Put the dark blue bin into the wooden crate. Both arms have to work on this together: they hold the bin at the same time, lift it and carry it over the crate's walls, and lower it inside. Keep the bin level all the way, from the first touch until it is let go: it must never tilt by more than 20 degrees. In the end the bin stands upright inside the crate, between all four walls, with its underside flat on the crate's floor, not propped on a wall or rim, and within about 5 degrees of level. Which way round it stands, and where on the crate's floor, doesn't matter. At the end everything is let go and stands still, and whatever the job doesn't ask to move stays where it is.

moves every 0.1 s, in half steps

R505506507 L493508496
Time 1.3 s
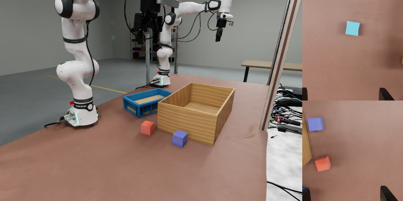C521 R495513432493600504440499420089e408471497 L642521649492600503451499413089e553471716

R509512512 L487518490
R520532533 L467544476500502500500
R532548551498504499500 L450566464498504499500
R541572580499506497500 L420594446498506496500
R544586602498508496500 L395612438498506496500
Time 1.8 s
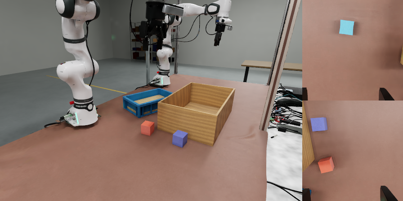C521 R500521438492600504440498420089e408470498 L637532642492600505449500414089e552470716

R535594622498508496500 L371618436498508496500
R524596637499510495500 L359620441495508497500
R509596647500510493500 L354614445495508497500
R498598650500512493500 L354610449494508494500
R482598654498512492500 L353604451494508494500
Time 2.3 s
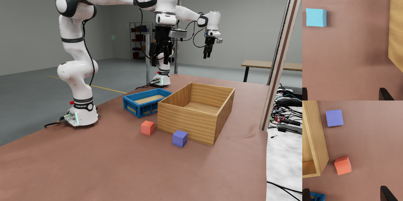C521 R508541462492600503437497423089e403469504 L613556627493600505443500418089e544469716

R470600658498514492500 L348598451494510494500
R456598662498514492500 L349588453493510496500
R445596662498514492500 L350580456493510496500
R432590660498514492500 L354570461493510496500
R423588656498514492500 L357562463493510496500
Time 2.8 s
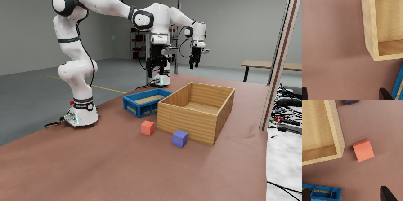C521 R503561492493600503432497426089e392469512 L585574616495600504436500423089e538469716

R411582652498514492500 L361552468493512496500
R404580648496514491500 L365546470493512496500
R397578641496514491500 L371542471495512497500
R392576636494514490500 L374542473495512497500
R388576632495516488500 L379544473495512497500
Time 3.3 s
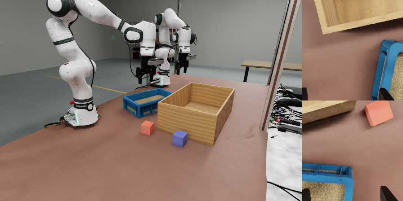C521 R489576519493600503429497430089e379470519 L562583610498600503429501429089e535469715

R387576626495516488500 L383548474494512499500
R386578616495516488500 L389556477495514497500
R386580607495516488500 L397562479497516498500
R400574588495516488500 L415566483498516496500
R415566571495514488500 L431566483498514496500
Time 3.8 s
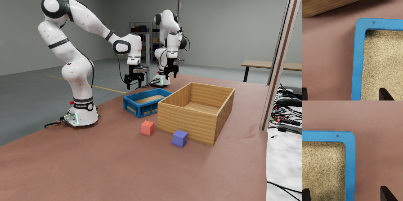C521 R467595546496600501423497436089e365474521 L538593606499600501423500437089e535470711

R442546545497512489500 L455556485498512496500
R463532527499510490500 L472544488498508496500
R484512512501508491500 L486528492497506498500
R494502503502508492500 L497514494
R498494499501506494500 L500506496
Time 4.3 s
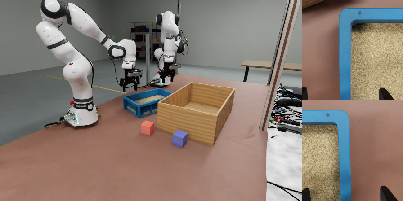C521 R461601551497600500421498438089e362475520 L533600605498600501420499440089e538471706

R500494500501506494500 L502502497
R500492500501506494500
R500492500501504494500
R498492499500504493500
R498494496499502495500
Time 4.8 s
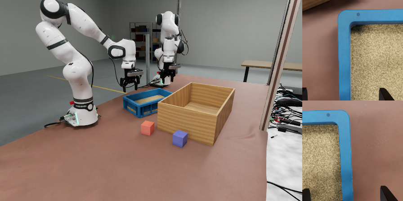C521 R461601551498600501420499440089e361476520 L533600604499600500419499441089e538471706

R498496496
hold
L504498500
L504498500
L503498502
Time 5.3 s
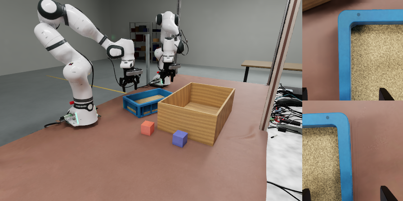C521 R461600550501600500420500440089e358477520 L533600604500600500419499441089e538471706

R500502504
R500502504
R500502504
R500502504
R500502504
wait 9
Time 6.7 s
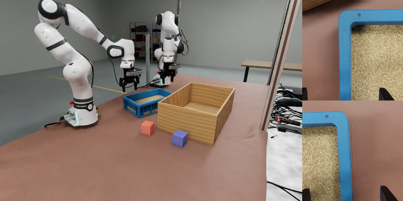C521 R460600550500600500420500440089e358477520 L533600604500600500419500441089e538471706

hold
hold
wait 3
R502508497 L498508499
R502518497 L498518499
R503542499 L497542501
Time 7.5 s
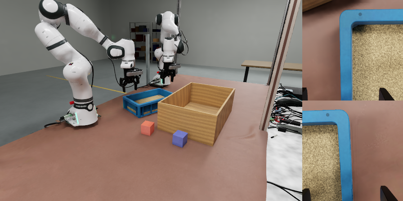C521 R460601551500600500420500440089e360476520 L533601605500600499419500441089e538471706

R503566502 L497566501
R500588500500500500485 L497590498502500501485
R499602497500500500485 L491606495502500504485
R499602495499500502473 L487612490503500506472
R498600492499502502486 L486612487503498506485
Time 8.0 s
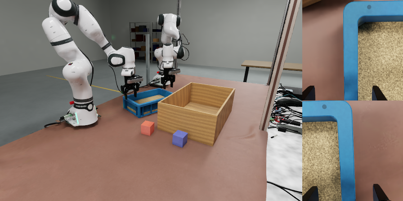C521 R461615553501600500420501440067e375472522 L535613607503600499419502441068e542473700

R498580492499502502481 L486594485503498506480
R498562492499500502494 L486574485503500506492
R499538490497498501494 L487548483501500505494
R503518488 L491528481
R504506489495496497500 L492516479
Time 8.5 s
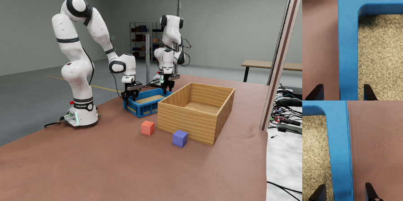C521 R460624553498600502419500442054e390470523 L534623608501600500420501441054e547477693

R507500488496496495500 L493512480
R507498488496496495500 L492512482
R507498488496496495500 L493514484
R505498487496498495500 L494514490
R503500488 L497512494
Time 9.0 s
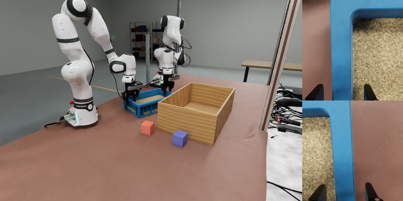C521 R461624553499600501420500441054e391470523 L533624605500600500420500440054e548478691

R501500491 L499506497
R499500490
R498500492 L502494501
R497498494 L502492504
R499498495 L502494504
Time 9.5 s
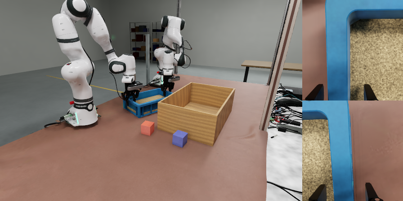C521 R461625552500600500420500441054e391470523 L533625605499600500420499440054e550479690

R499496497 L501494505
R501496498 L501494505
R501496498 L501494505
R501496498 L501494505
L501494505
L501494505
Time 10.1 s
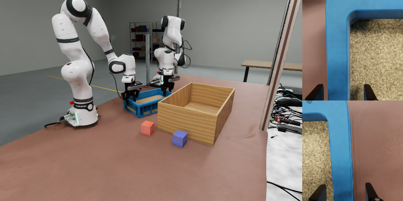C521 R461624552501600500420500441054e390470523 L533625604499600500420499440054e550479690

L501494505
L501496505
L501498505
L501500505
L501500505
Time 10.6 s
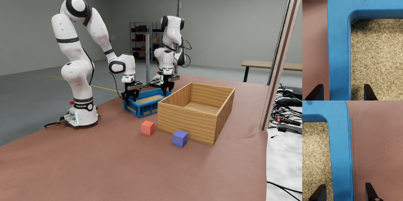C521 R461624551501600500420501441054e389470523 L533624605500600500420500441054e549478690

hold
hold
hold
hold
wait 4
R500500500502500501488 L501500498500500500487
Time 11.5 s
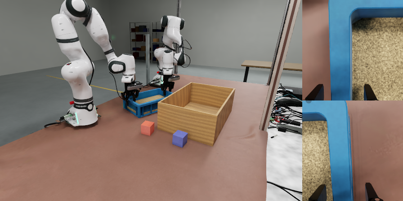C521 R461624552501600500420500440054e389470523 L533624605500600500420500440054e549478691

R500498500502500501488 L498498496500500500487
R500498500502500501479 L494498494500500500478
R502498501502500501490 L492498493500500500490
R502496501502500501485 L492498493500500500484
R502496501502500501494 L495498493500500500492
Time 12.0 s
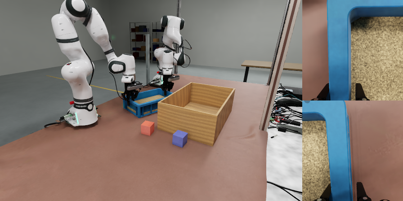C521 R460624551500600500419500441028e389470523 L533624605500600500420500440029e549478691

R502496501500498500489 L497498494500500500488
R502496501500498500494 L496496491500500500494
R502496501500498500484 L496498491500500500484
R502498501500498500487 L494496490499500502488
R502490501500498500478 L494490490499500502479
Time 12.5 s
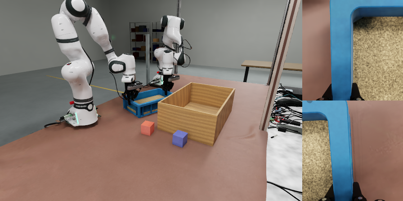C521 R461624552500600500419500441022e389470523 L533624606501600501420501440022e549478691

R503482502500498500478 L494482490499500502479
R507474504500498500478 L494474490499500502479
R509466505 L496464491
R514456508 L494454490
R520446509 L496446486
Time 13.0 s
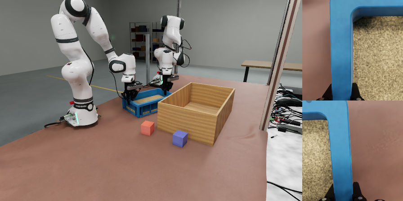C521 R459624552498600500419498441022e389470523 L531624606500600501420501440022e548478691

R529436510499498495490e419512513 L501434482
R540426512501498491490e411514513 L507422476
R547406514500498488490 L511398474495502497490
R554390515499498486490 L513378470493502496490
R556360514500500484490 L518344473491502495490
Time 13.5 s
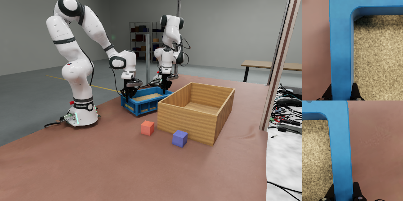C521 R457617552493600499420494441020e378472523 L529619606497600504421500439021e546477694

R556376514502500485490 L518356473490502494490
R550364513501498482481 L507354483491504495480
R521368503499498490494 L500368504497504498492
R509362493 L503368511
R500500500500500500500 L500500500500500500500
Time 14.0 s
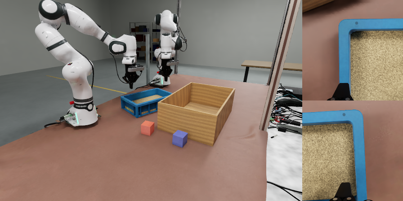C521 R462592556499600502419500441000e357478523 L529591602502600500420502440001e535470708

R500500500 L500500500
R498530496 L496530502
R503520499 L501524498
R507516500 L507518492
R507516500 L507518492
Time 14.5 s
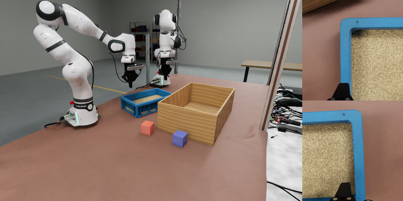C521 R461592556499600501420500440000e355479522 L529591603504600500420503440001e534470710

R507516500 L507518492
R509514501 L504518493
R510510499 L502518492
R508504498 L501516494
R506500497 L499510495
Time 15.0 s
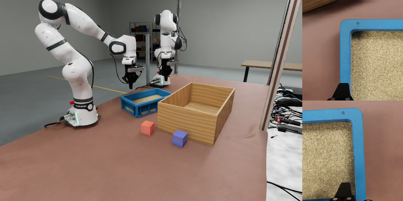C521 R461595556498600502419499441000e358478522 L529593603502600500421501439001e535470709

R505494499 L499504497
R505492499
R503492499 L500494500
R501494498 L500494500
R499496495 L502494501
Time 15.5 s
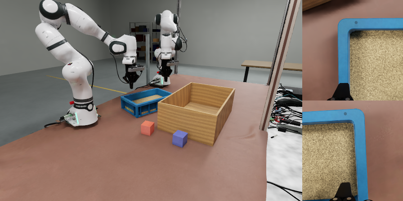C521 R462594556498600502419500441000e358478523 L529594603501600500420501440001e536470708

R499498495 L502494501
R498498496 L503494499
R498498496 L502494501
R497498498 L502494501
R497498498 L503496502
L502496504
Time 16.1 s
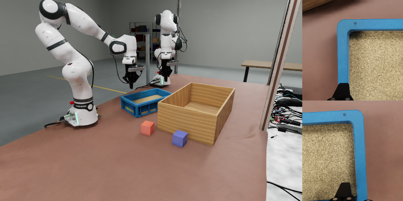C521 R462594556498600501419499441000e358478523 L529594602501600500420501440001e536470708

L502496504
L502496504
L502496504
L502498504
L502498504
L501500505
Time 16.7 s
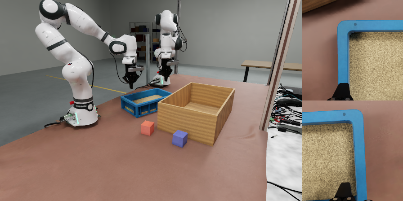C521 R462594556498600501419499441000e358478523 L529593602501600499420501440001e535470708

L501502505
L501502505
L500502504
hold
hold
hold
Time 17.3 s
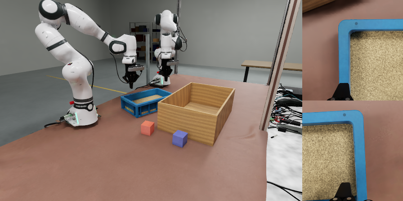C521 R462594556498600501419499441000e358478523 L529593602501600500420501440001e535470708

hold
hold
R498510499502500501540 L499508502500500500540
R498516499502500501540 L499514502500500500540
R493534496502500501540 L498532503500500500540
R488552493501498498540 L498546503500500500540
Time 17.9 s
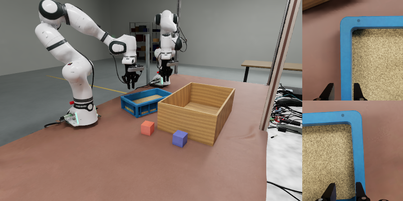C521 R462594556498600501419499441029e357478523 L529594604502600501420502440028e535470708

R483570490501498498533 L497562505499500502534
R476582493502496497519 L495576504496500502521
R470592499505496499500 L495590501496500502508
R468598502506494501500 L491600499
R475602511506494501500 L488606493
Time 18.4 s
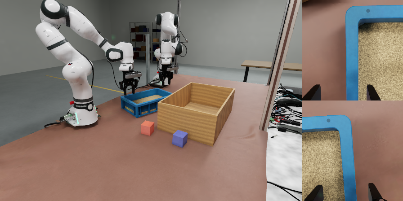C521 R459606550502600497419500442061e360477523 L531606608502600501420502440061e538471705

R482606515507494504500e622460513 L485608486
R485604521509494505494 L481604482500500504495
R488600521508496507494 L477600480499500506494
R491582520509496508493 L475582479499498506494
R491566520509498508500 L475566479
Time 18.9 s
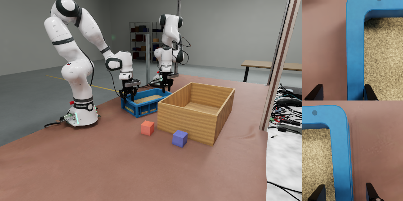C521 R458620550502600497420500441055e375472526 L531620609501600501420502440055e545475696

R492546521508498507500 L476544477
R493530519507496504500 L477528475
R496518519505496503500 L480520474
R498512520506494501500 L480516474
R499512518506494501500 L482518476
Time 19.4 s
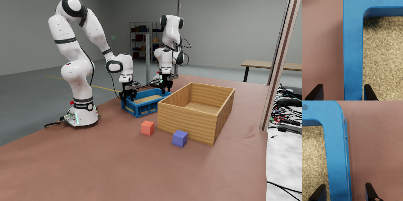C521 R457624550501600498419500441054e383471526 L531623609501600501420501439055e547477693

R499512518506494501500 L482518480
R497512517505496503500 L485516486
R495510516505498503500 L492512493
R496508511 L499506497
R499504506
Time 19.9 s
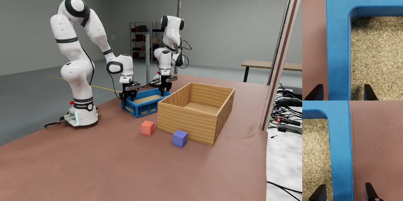C521 R457625553500600501421500439054e386471525 L528626606499600501421500439055e549479690

L504494500
L503492502
R502496497 L502494504
R502496497 L502494504
R502496497 L502494504
R502496497 L502494504
R502496497 L502494504
R502496497 L502494504
R502496497 L502494504
R500496496 L502494504
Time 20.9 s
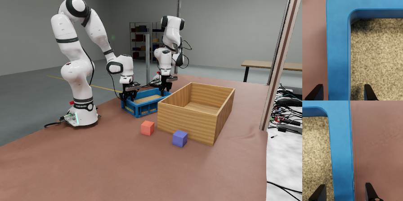C521 R457626553500600502420501439054e387470525 L528625606499600500421500439055e549479690

R500496496 L501496505
R500496496 L500498507
R500496496 L500500507
R500498496 L500500507
R500498496 L501500505
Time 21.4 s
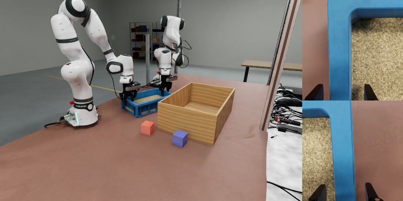C521 R457625553500600501421501439054e387470525 L528625606500600500420500439055e548479690

R498500496
R496500495
R495502497
R497502498
R498502496
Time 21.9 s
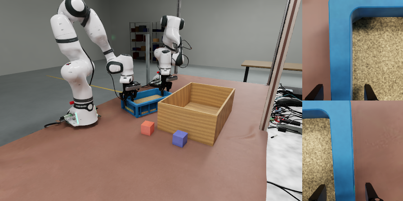C521 R457625553500600501421501439054e386471525 L529625607500600500420500439055e548478690

hold
R498500496500500500487 L500500500500500500487
R500500500500500500488 L498500496500500500487
R505498503500500500479 L496500495500500500478
R505498503500500500491 L492498493500500500489
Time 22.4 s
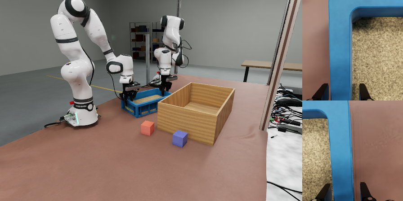C521 R457625553500600501421501439036e386471525 L528625607500600500421500439038e548478690

R505498503500500500485 L494498494500500500484
R508496507500500500494 L495498493500500500492
R508496507500500500489 L497498494500500500487
R509496508500500500494 L497498494500500500493
R509496508500500500484 L497498494500502500484
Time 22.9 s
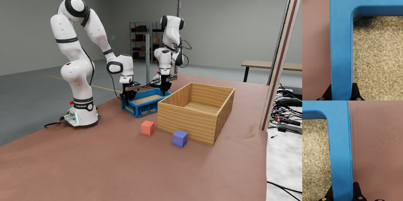C521 R457625552500600501420500439022e386471525 L528625607500600500421501439022e548478691

R510496511500500500488 L493498491500502500488
R510488511500500500478 L493490491500502500479
R509482508500500500478e473506510 L491484488500502500479
R510474511500500500478e459508511 L489476487500502500479
R512468512 L486470485
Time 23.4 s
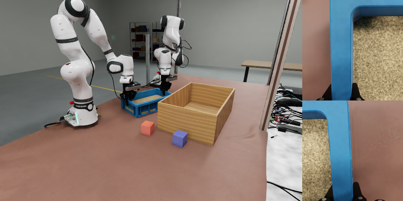C521 R456625552498600501420499440022e385471526 L528625607500600501421501439022e548478691

R515460514 L484462484
R522454513 L486454480
R531446514500500493490 L488446477
R539440516502500489490 L493438473
R541436517503502488490 L496432467
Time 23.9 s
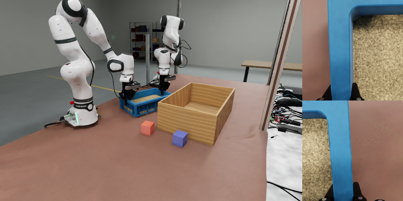C521 R454623552494600499421495439022e381471527 L525624608499600503421501439022e548478691

R544432519503502488490 L496424463
R546436520504504486490 L501426463494502499490
R547442523505504487490 L499430462492502498490
R546448525506504485490 L502432464492502498490
R547450527506504485490 L503434467492502498490
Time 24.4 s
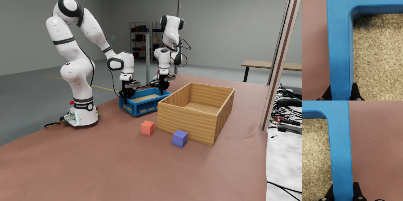C521 R454621551494600498422494438022e376472528 L524623608499600504421501439022e547478691

R547452527508504486490 L503434467492502498490
R547452527508504486490 L503434467492502498490
R546454525506504485490 L501438466490502497490
R544460524505502487490 L497448466490502497490
R537468524504502489490 L491460467489502498490
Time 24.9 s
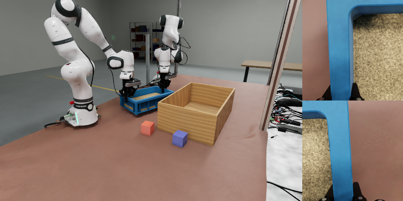C521 R455619552496600498421496439022e374473527 L526619607500600505421503439022e546476693

R534472525505502491490 L486468469490502501490
R532474525505502491490 L486470469490502501490
R532476525505502491490 L486472469490502501490
R532476525505502491490 L485472470490502501490
R532464525505502491490 L485460470490502501490
R530452524505504491490 L487448471490502501490
R528426523505504491490 L490422473490502501490
R528404519506502490490 L493398473491502499490
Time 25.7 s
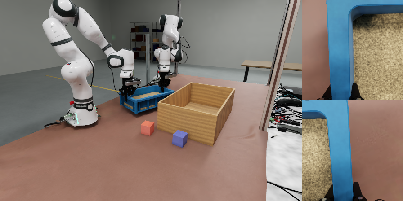C521 R455616552495600499421495439022e371474527 L526617608499600505420502439022e545476695

R530374515504502489490 L497364473489502498490
R531352511504502486490 L500340472489502496490
R533330508502502485490 L504320470487500495490
R533364503499500486490 L505354468487500495490
R534356501499502486490 L509350468486500496490
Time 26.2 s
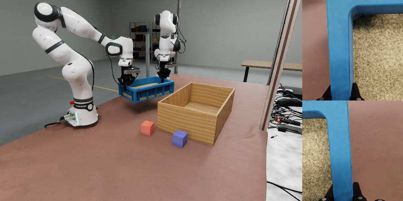C521 R454595553495600501421497439022e349483524 L525595608500600505420503440022e534470709

R543352493500500488490e449538507 L517348466489500498490
R552336486501500491490e473522510 L526334460490500501490
R552368486499502490490 L529364459491500499490
R574374472499500490490 L547370451491496499490
R591380458499496490490 L560378445490494501490
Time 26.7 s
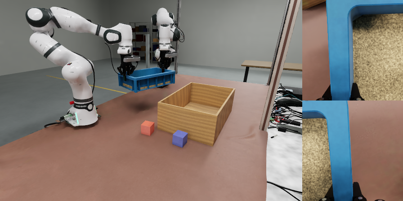C521 R456577551497600501421499438022e342488524 L527576607502600504421504439022e527469718

R606396446500494493490 L572396440492492502490
R620408438499494495490 L582408435491492504490
R621426439499494497490 L586422432494492503490
R627448437500494500490 L588442429494492503490
R631464438501494503490 L590456425496492502490
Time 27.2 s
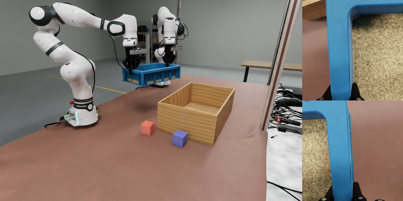C521 R466566543501600501424501435022e347485527 L534566603501600502423502436022e528469718

R638476435499494502490 L594466418495492501490
R619482447 L581472425496494500490
R622484446500496500490 L580472422496492500490
R624482443500494500490 L580470422496490500490
R631480435501492498490 L586468420496488500490
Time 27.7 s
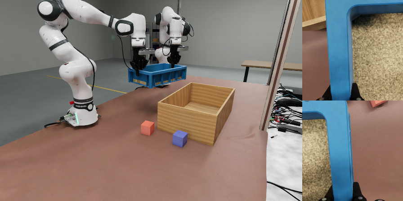C521 R479565535499600501427500432022e360478527 L544566597499600503426501433022e535470711

R616480448499494497490 L577466427494490499490
R620482445499494497490 L582468427495490497490
R624484443499494497490 L586470428495490497490
R632484436499492497490 L593470425495488497490
R617486446499494497490 L582472432495490497490
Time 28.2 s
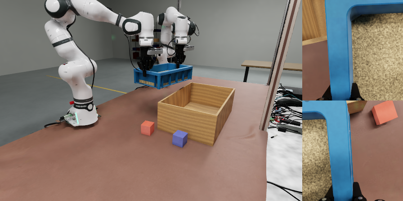C521 R492564525499600500430499429022e374472524 L554565590499600502429501430022e542471705

R621488443501494498490 L587474430495490497490
R625490441501494498490 L590476430495488497490
R632492436502492497490 L595478428495488497490
R617492446500494496490 L584478436495490497490
R621494443500494496490 L588480433495488497490
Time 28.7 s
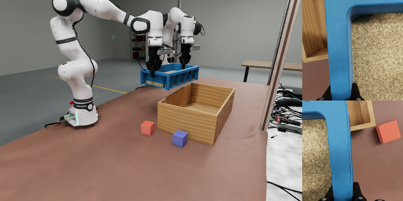C521 R504564517498600501433499426022e387470520 L563565585499600502431501427022e548474700

R625494441500492496490 L590480432495488497490
R632494436500492496490 L596482431495486497490
R616496445500494496490 L585482438495488497490
R619498442502494497490 L588484436497488498490
R623500440502492497490 L591486435498488496490
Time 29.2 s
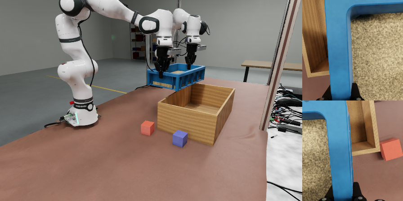C521 R516563509499600501436500423022e399469514 L572564579498600502434500425022e554477695

R629500434499492497490 L596488431498486496490
R612500443499494497490 L583490437496488495490
R615502442501494498490 L586492437496488495490
R615504442501492498490 L586494437496488495490
R621504436501492498490 L589492434498486496490
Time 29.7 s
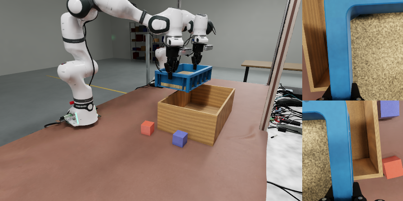C521 R529562501499600501439500420022e411471508 L582563574498600501437500422022e559482689

R606506446501494498490 L579494440499488495490
R608508445501494498490 L582496439497488494490
R606510446501494498490 L581498441497488494490
R602510448501494498490 L577500443497488494490
R598512451501494498490 L575500447499488495490
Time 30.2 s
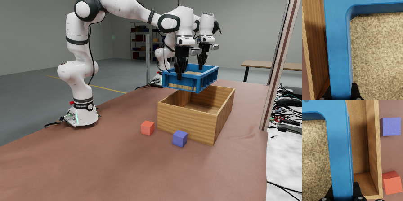C521 R539562494499600500442500418022e421474502 L590562568497600501440499420022e563487684

R582514462 L564500454499490495490
R575514470 L557502457500490493490
R569516473501496498490 L554504460498490492490
R565514476 L552504463498490492490
R564516477 L551504465498492492490
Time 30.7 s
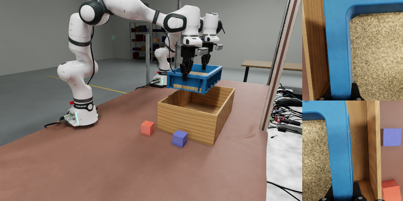C521 R546561489499600501444500417022e428477499 L595562565497600501442499418022e566492680

R561516478 L550504467498492492490
R560518480 L549504468498492492490
R560518480 L549506468498492492490
R559520479501498498490 L549506468498492492490
R554520483 L545508471498492492490
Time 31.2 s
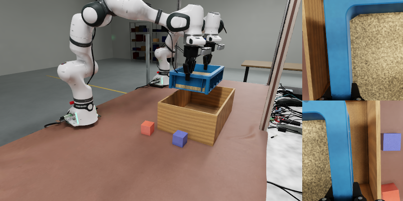C521 R550561487499600501445500416022e431479497 L597562563496600501443499418022e567494678

R549522484 L543508474498492492490
R545522487 L539508477498494492490
R541522489 L538508478499494490490
R538520490 L537506480499494490490
R538520490 L537506480499494490490
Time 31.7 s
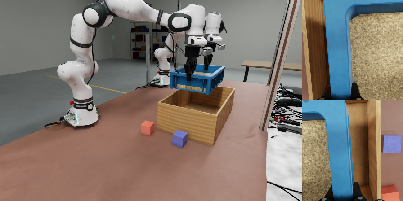C521 R551561486499600501446500416022e433480496 L598562563497600501443499418022e567495677

R536520491 L534506481500494493490
R531518495 L528504484499494495490
R521514500 L520500489499496497490
R510508506 L510496494
R501502510 L501492498
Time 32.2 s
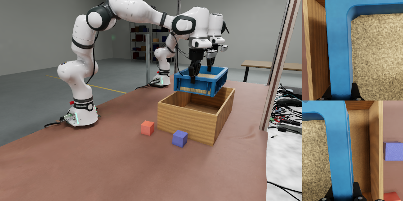C521 R556564484500600501446501416022e437483494 L603564560500600501445501417022e568498674

R496498511 L496488500
R491496511 L494490499
R491498511 L492492498
R490498508 L493494496
R490498508 L493494496
R489498510 L493494496
R489506510 L493502496
R489514510 L493510496
R488536512 L492532498
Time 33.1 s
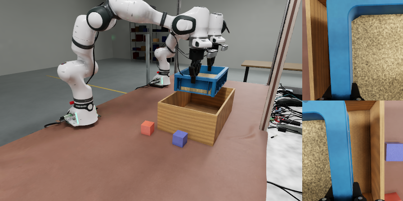C521 R556564484500600501446501416022e438483494 L603563561500600502446501416022e568499674

R487558514 L492554498
R485584517 L493582500
R481602521500504500490 L494602503496504500490
R480592523 L494592503496504500490
R476592525 L491594507495506501490
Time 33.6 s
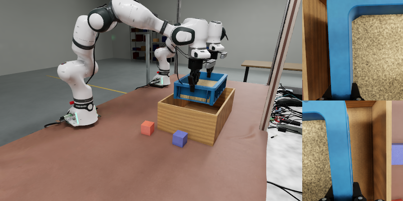C521 R556578485500600501445501416022e439485493 L603577561500600503446503416022e569499674

R473590526500506500490 L492590509495506501490
R474578524 L492580509495506501490
R475582523 L492584509495506501490
R476586518 L492590509495504501490
R478580515 L493584508495504501490
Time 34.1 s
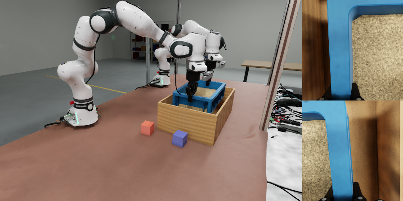C521 R555593487500600501444501417022e442487492 L604592562501600503444503417022e571500674

R477586512 L493588508495504501490
R476590509 L494592510495504501490
R477582507 L494584510
R475584506 L495586513
R474580505 L494582515
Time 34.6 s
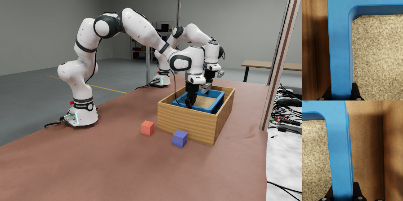C521 R555610487501600502444502417022e446491490 L604609562501600502444502417022e573505672

R472566504 L493566517
R470558503 L493558517
R469548501 L490548517
R468534500 L490534517
R465528500 L489528519
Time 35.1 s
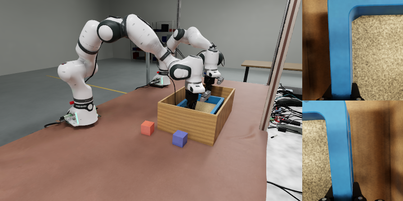C521 R556620487501600502444502417022e450496489 L605619562500600501444501417022e575509670

R465524500 L489524519
R465518500 L488518521
R463518499 L488518521
R463518499 L488520521
R461520500 L487518522
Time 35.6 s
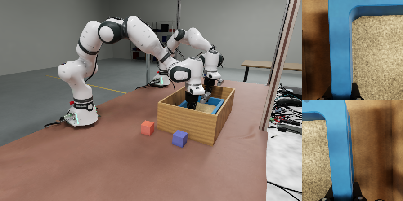C521 R556622487501600502444503417022e451497488 L605622562500600500444501417022e575510669

R461526500 L487522522
R462532498 L487526522
R460534497 L487528522
R460534497 L487528522
R460534497 L487528522
R460534497 L487528522
R460534497 L487528522
R460534497 L487528522
R460534497 L487528522
R460534497 L487528522
R460534497 L487528522
R444540500 L483534541
R429546503 L480540558
R429546503 L480540558500502500514
R429546503497502505490 L480540558
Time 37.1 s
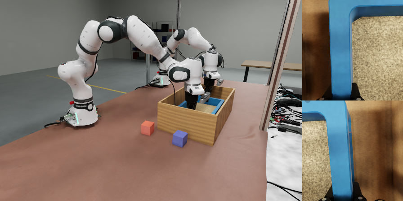C521 R556622487503600502444503417022e451496489 L605622562502600498444500417024e575509670

R429544503498502508514 L479538560503502502510
R429542503498502508509 L478538561507504504500
R429536503499502509518 L474552573510504506505
R423536501498502511510 L467566576511504509509
R414532501501502514508 L465562577513504510509
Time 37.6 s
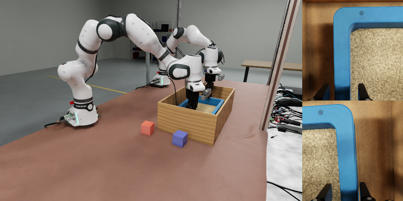C521 R559617487508600500444505417040e449494490 L608614560505600494445498417040e574505672

R408530502502502517500 L461552575515504511500
R405502505501502519500 L459516574515504511500
R404474506502502520500 L458486575516504512500
R404442506505502519534 L459454578516504512534
R406422506505502519534 L457432577517504515534
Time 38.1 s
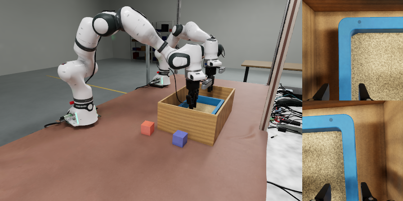C521 R558601487508600498444503417049e443488492 L608599560507600493445498417048e572499676

R411428501506502517540 L458438575517504515540
R417444500506500517533 L461454570516506516535
R422484498508500518520 L464496562516506516521
R428520497508498518506 L467532557517508519509
R432556497509498519500 L467568553517508519500
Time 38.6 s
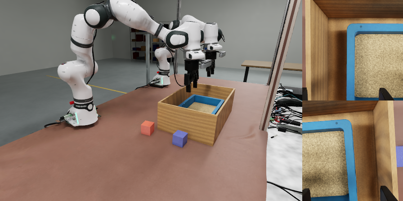C521 R555578487508600497443502418089e434481496 L607575563509599493446499416089e567490682

R437576498509498519500 L467588548517508519500
R439584497509498519500 L467596548517508519500
R439586497509498519500 L468598546517508519500
R441584498509498517500 L468598546515508518500
R441584498509498517500 L468596546515508518500
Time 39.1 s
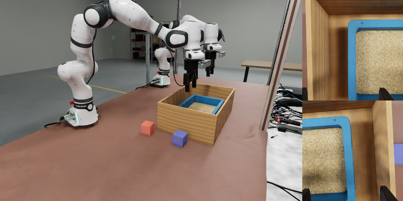C521 R553579487506600498443502418089e434480496 L606577565506600496445500417089e567491682

R448578498507498516500 L475588539512506516500
R462562498505500512500 L482566527509504512500
R478538501503500506500 L488536512503502506500
R493514505 L496510500
R502498504 L499492495
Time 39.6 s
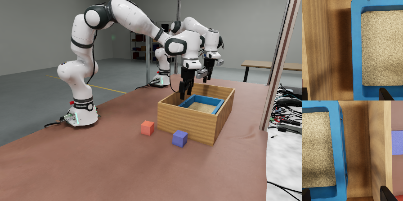C521 R547589487498600501443500418089e435482495 L603589570499600501443501418089e570493681

R505492503 L500488496
R504492500 L503490499
R503492499 L503490502
R498494499 L502492504
R498494499 L502494504
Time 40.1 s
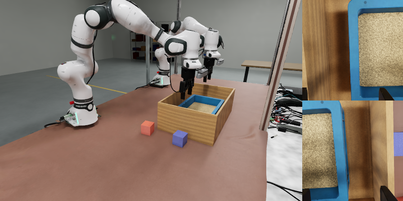C521 R548589487500600501443501418089e435482495 L603587569499600500443499418089e569492681

R498494499 L501498505
R498496499 L501502505
L501504505
L501504505
L500502504
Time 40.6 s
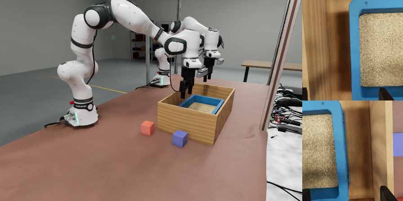C521 R548588487500600501443501418089e435481495 L603587569500600500443500418089e569492681

R496502500
R496502500
R496502500
hold
hold
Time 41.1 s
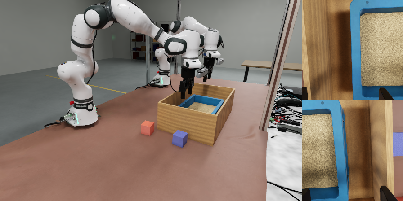C521 R548588487500600501443501418089e435481495 L603587570500600500443500418089e569492682

hold
hold
hold
hold
hold
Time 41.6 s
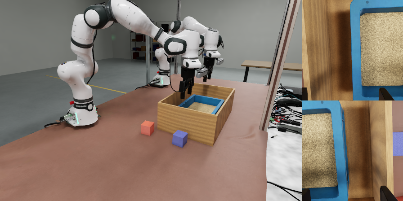C521 R548588487500600501443501418089e435481495 L603587570500600500443500418089e569492682

hold
hold
hold
hold
hold
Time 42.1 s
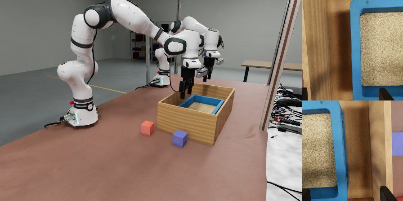C521 R548588487500600501443501418089e434481495 L603587570500600500443500418089e569492682

done
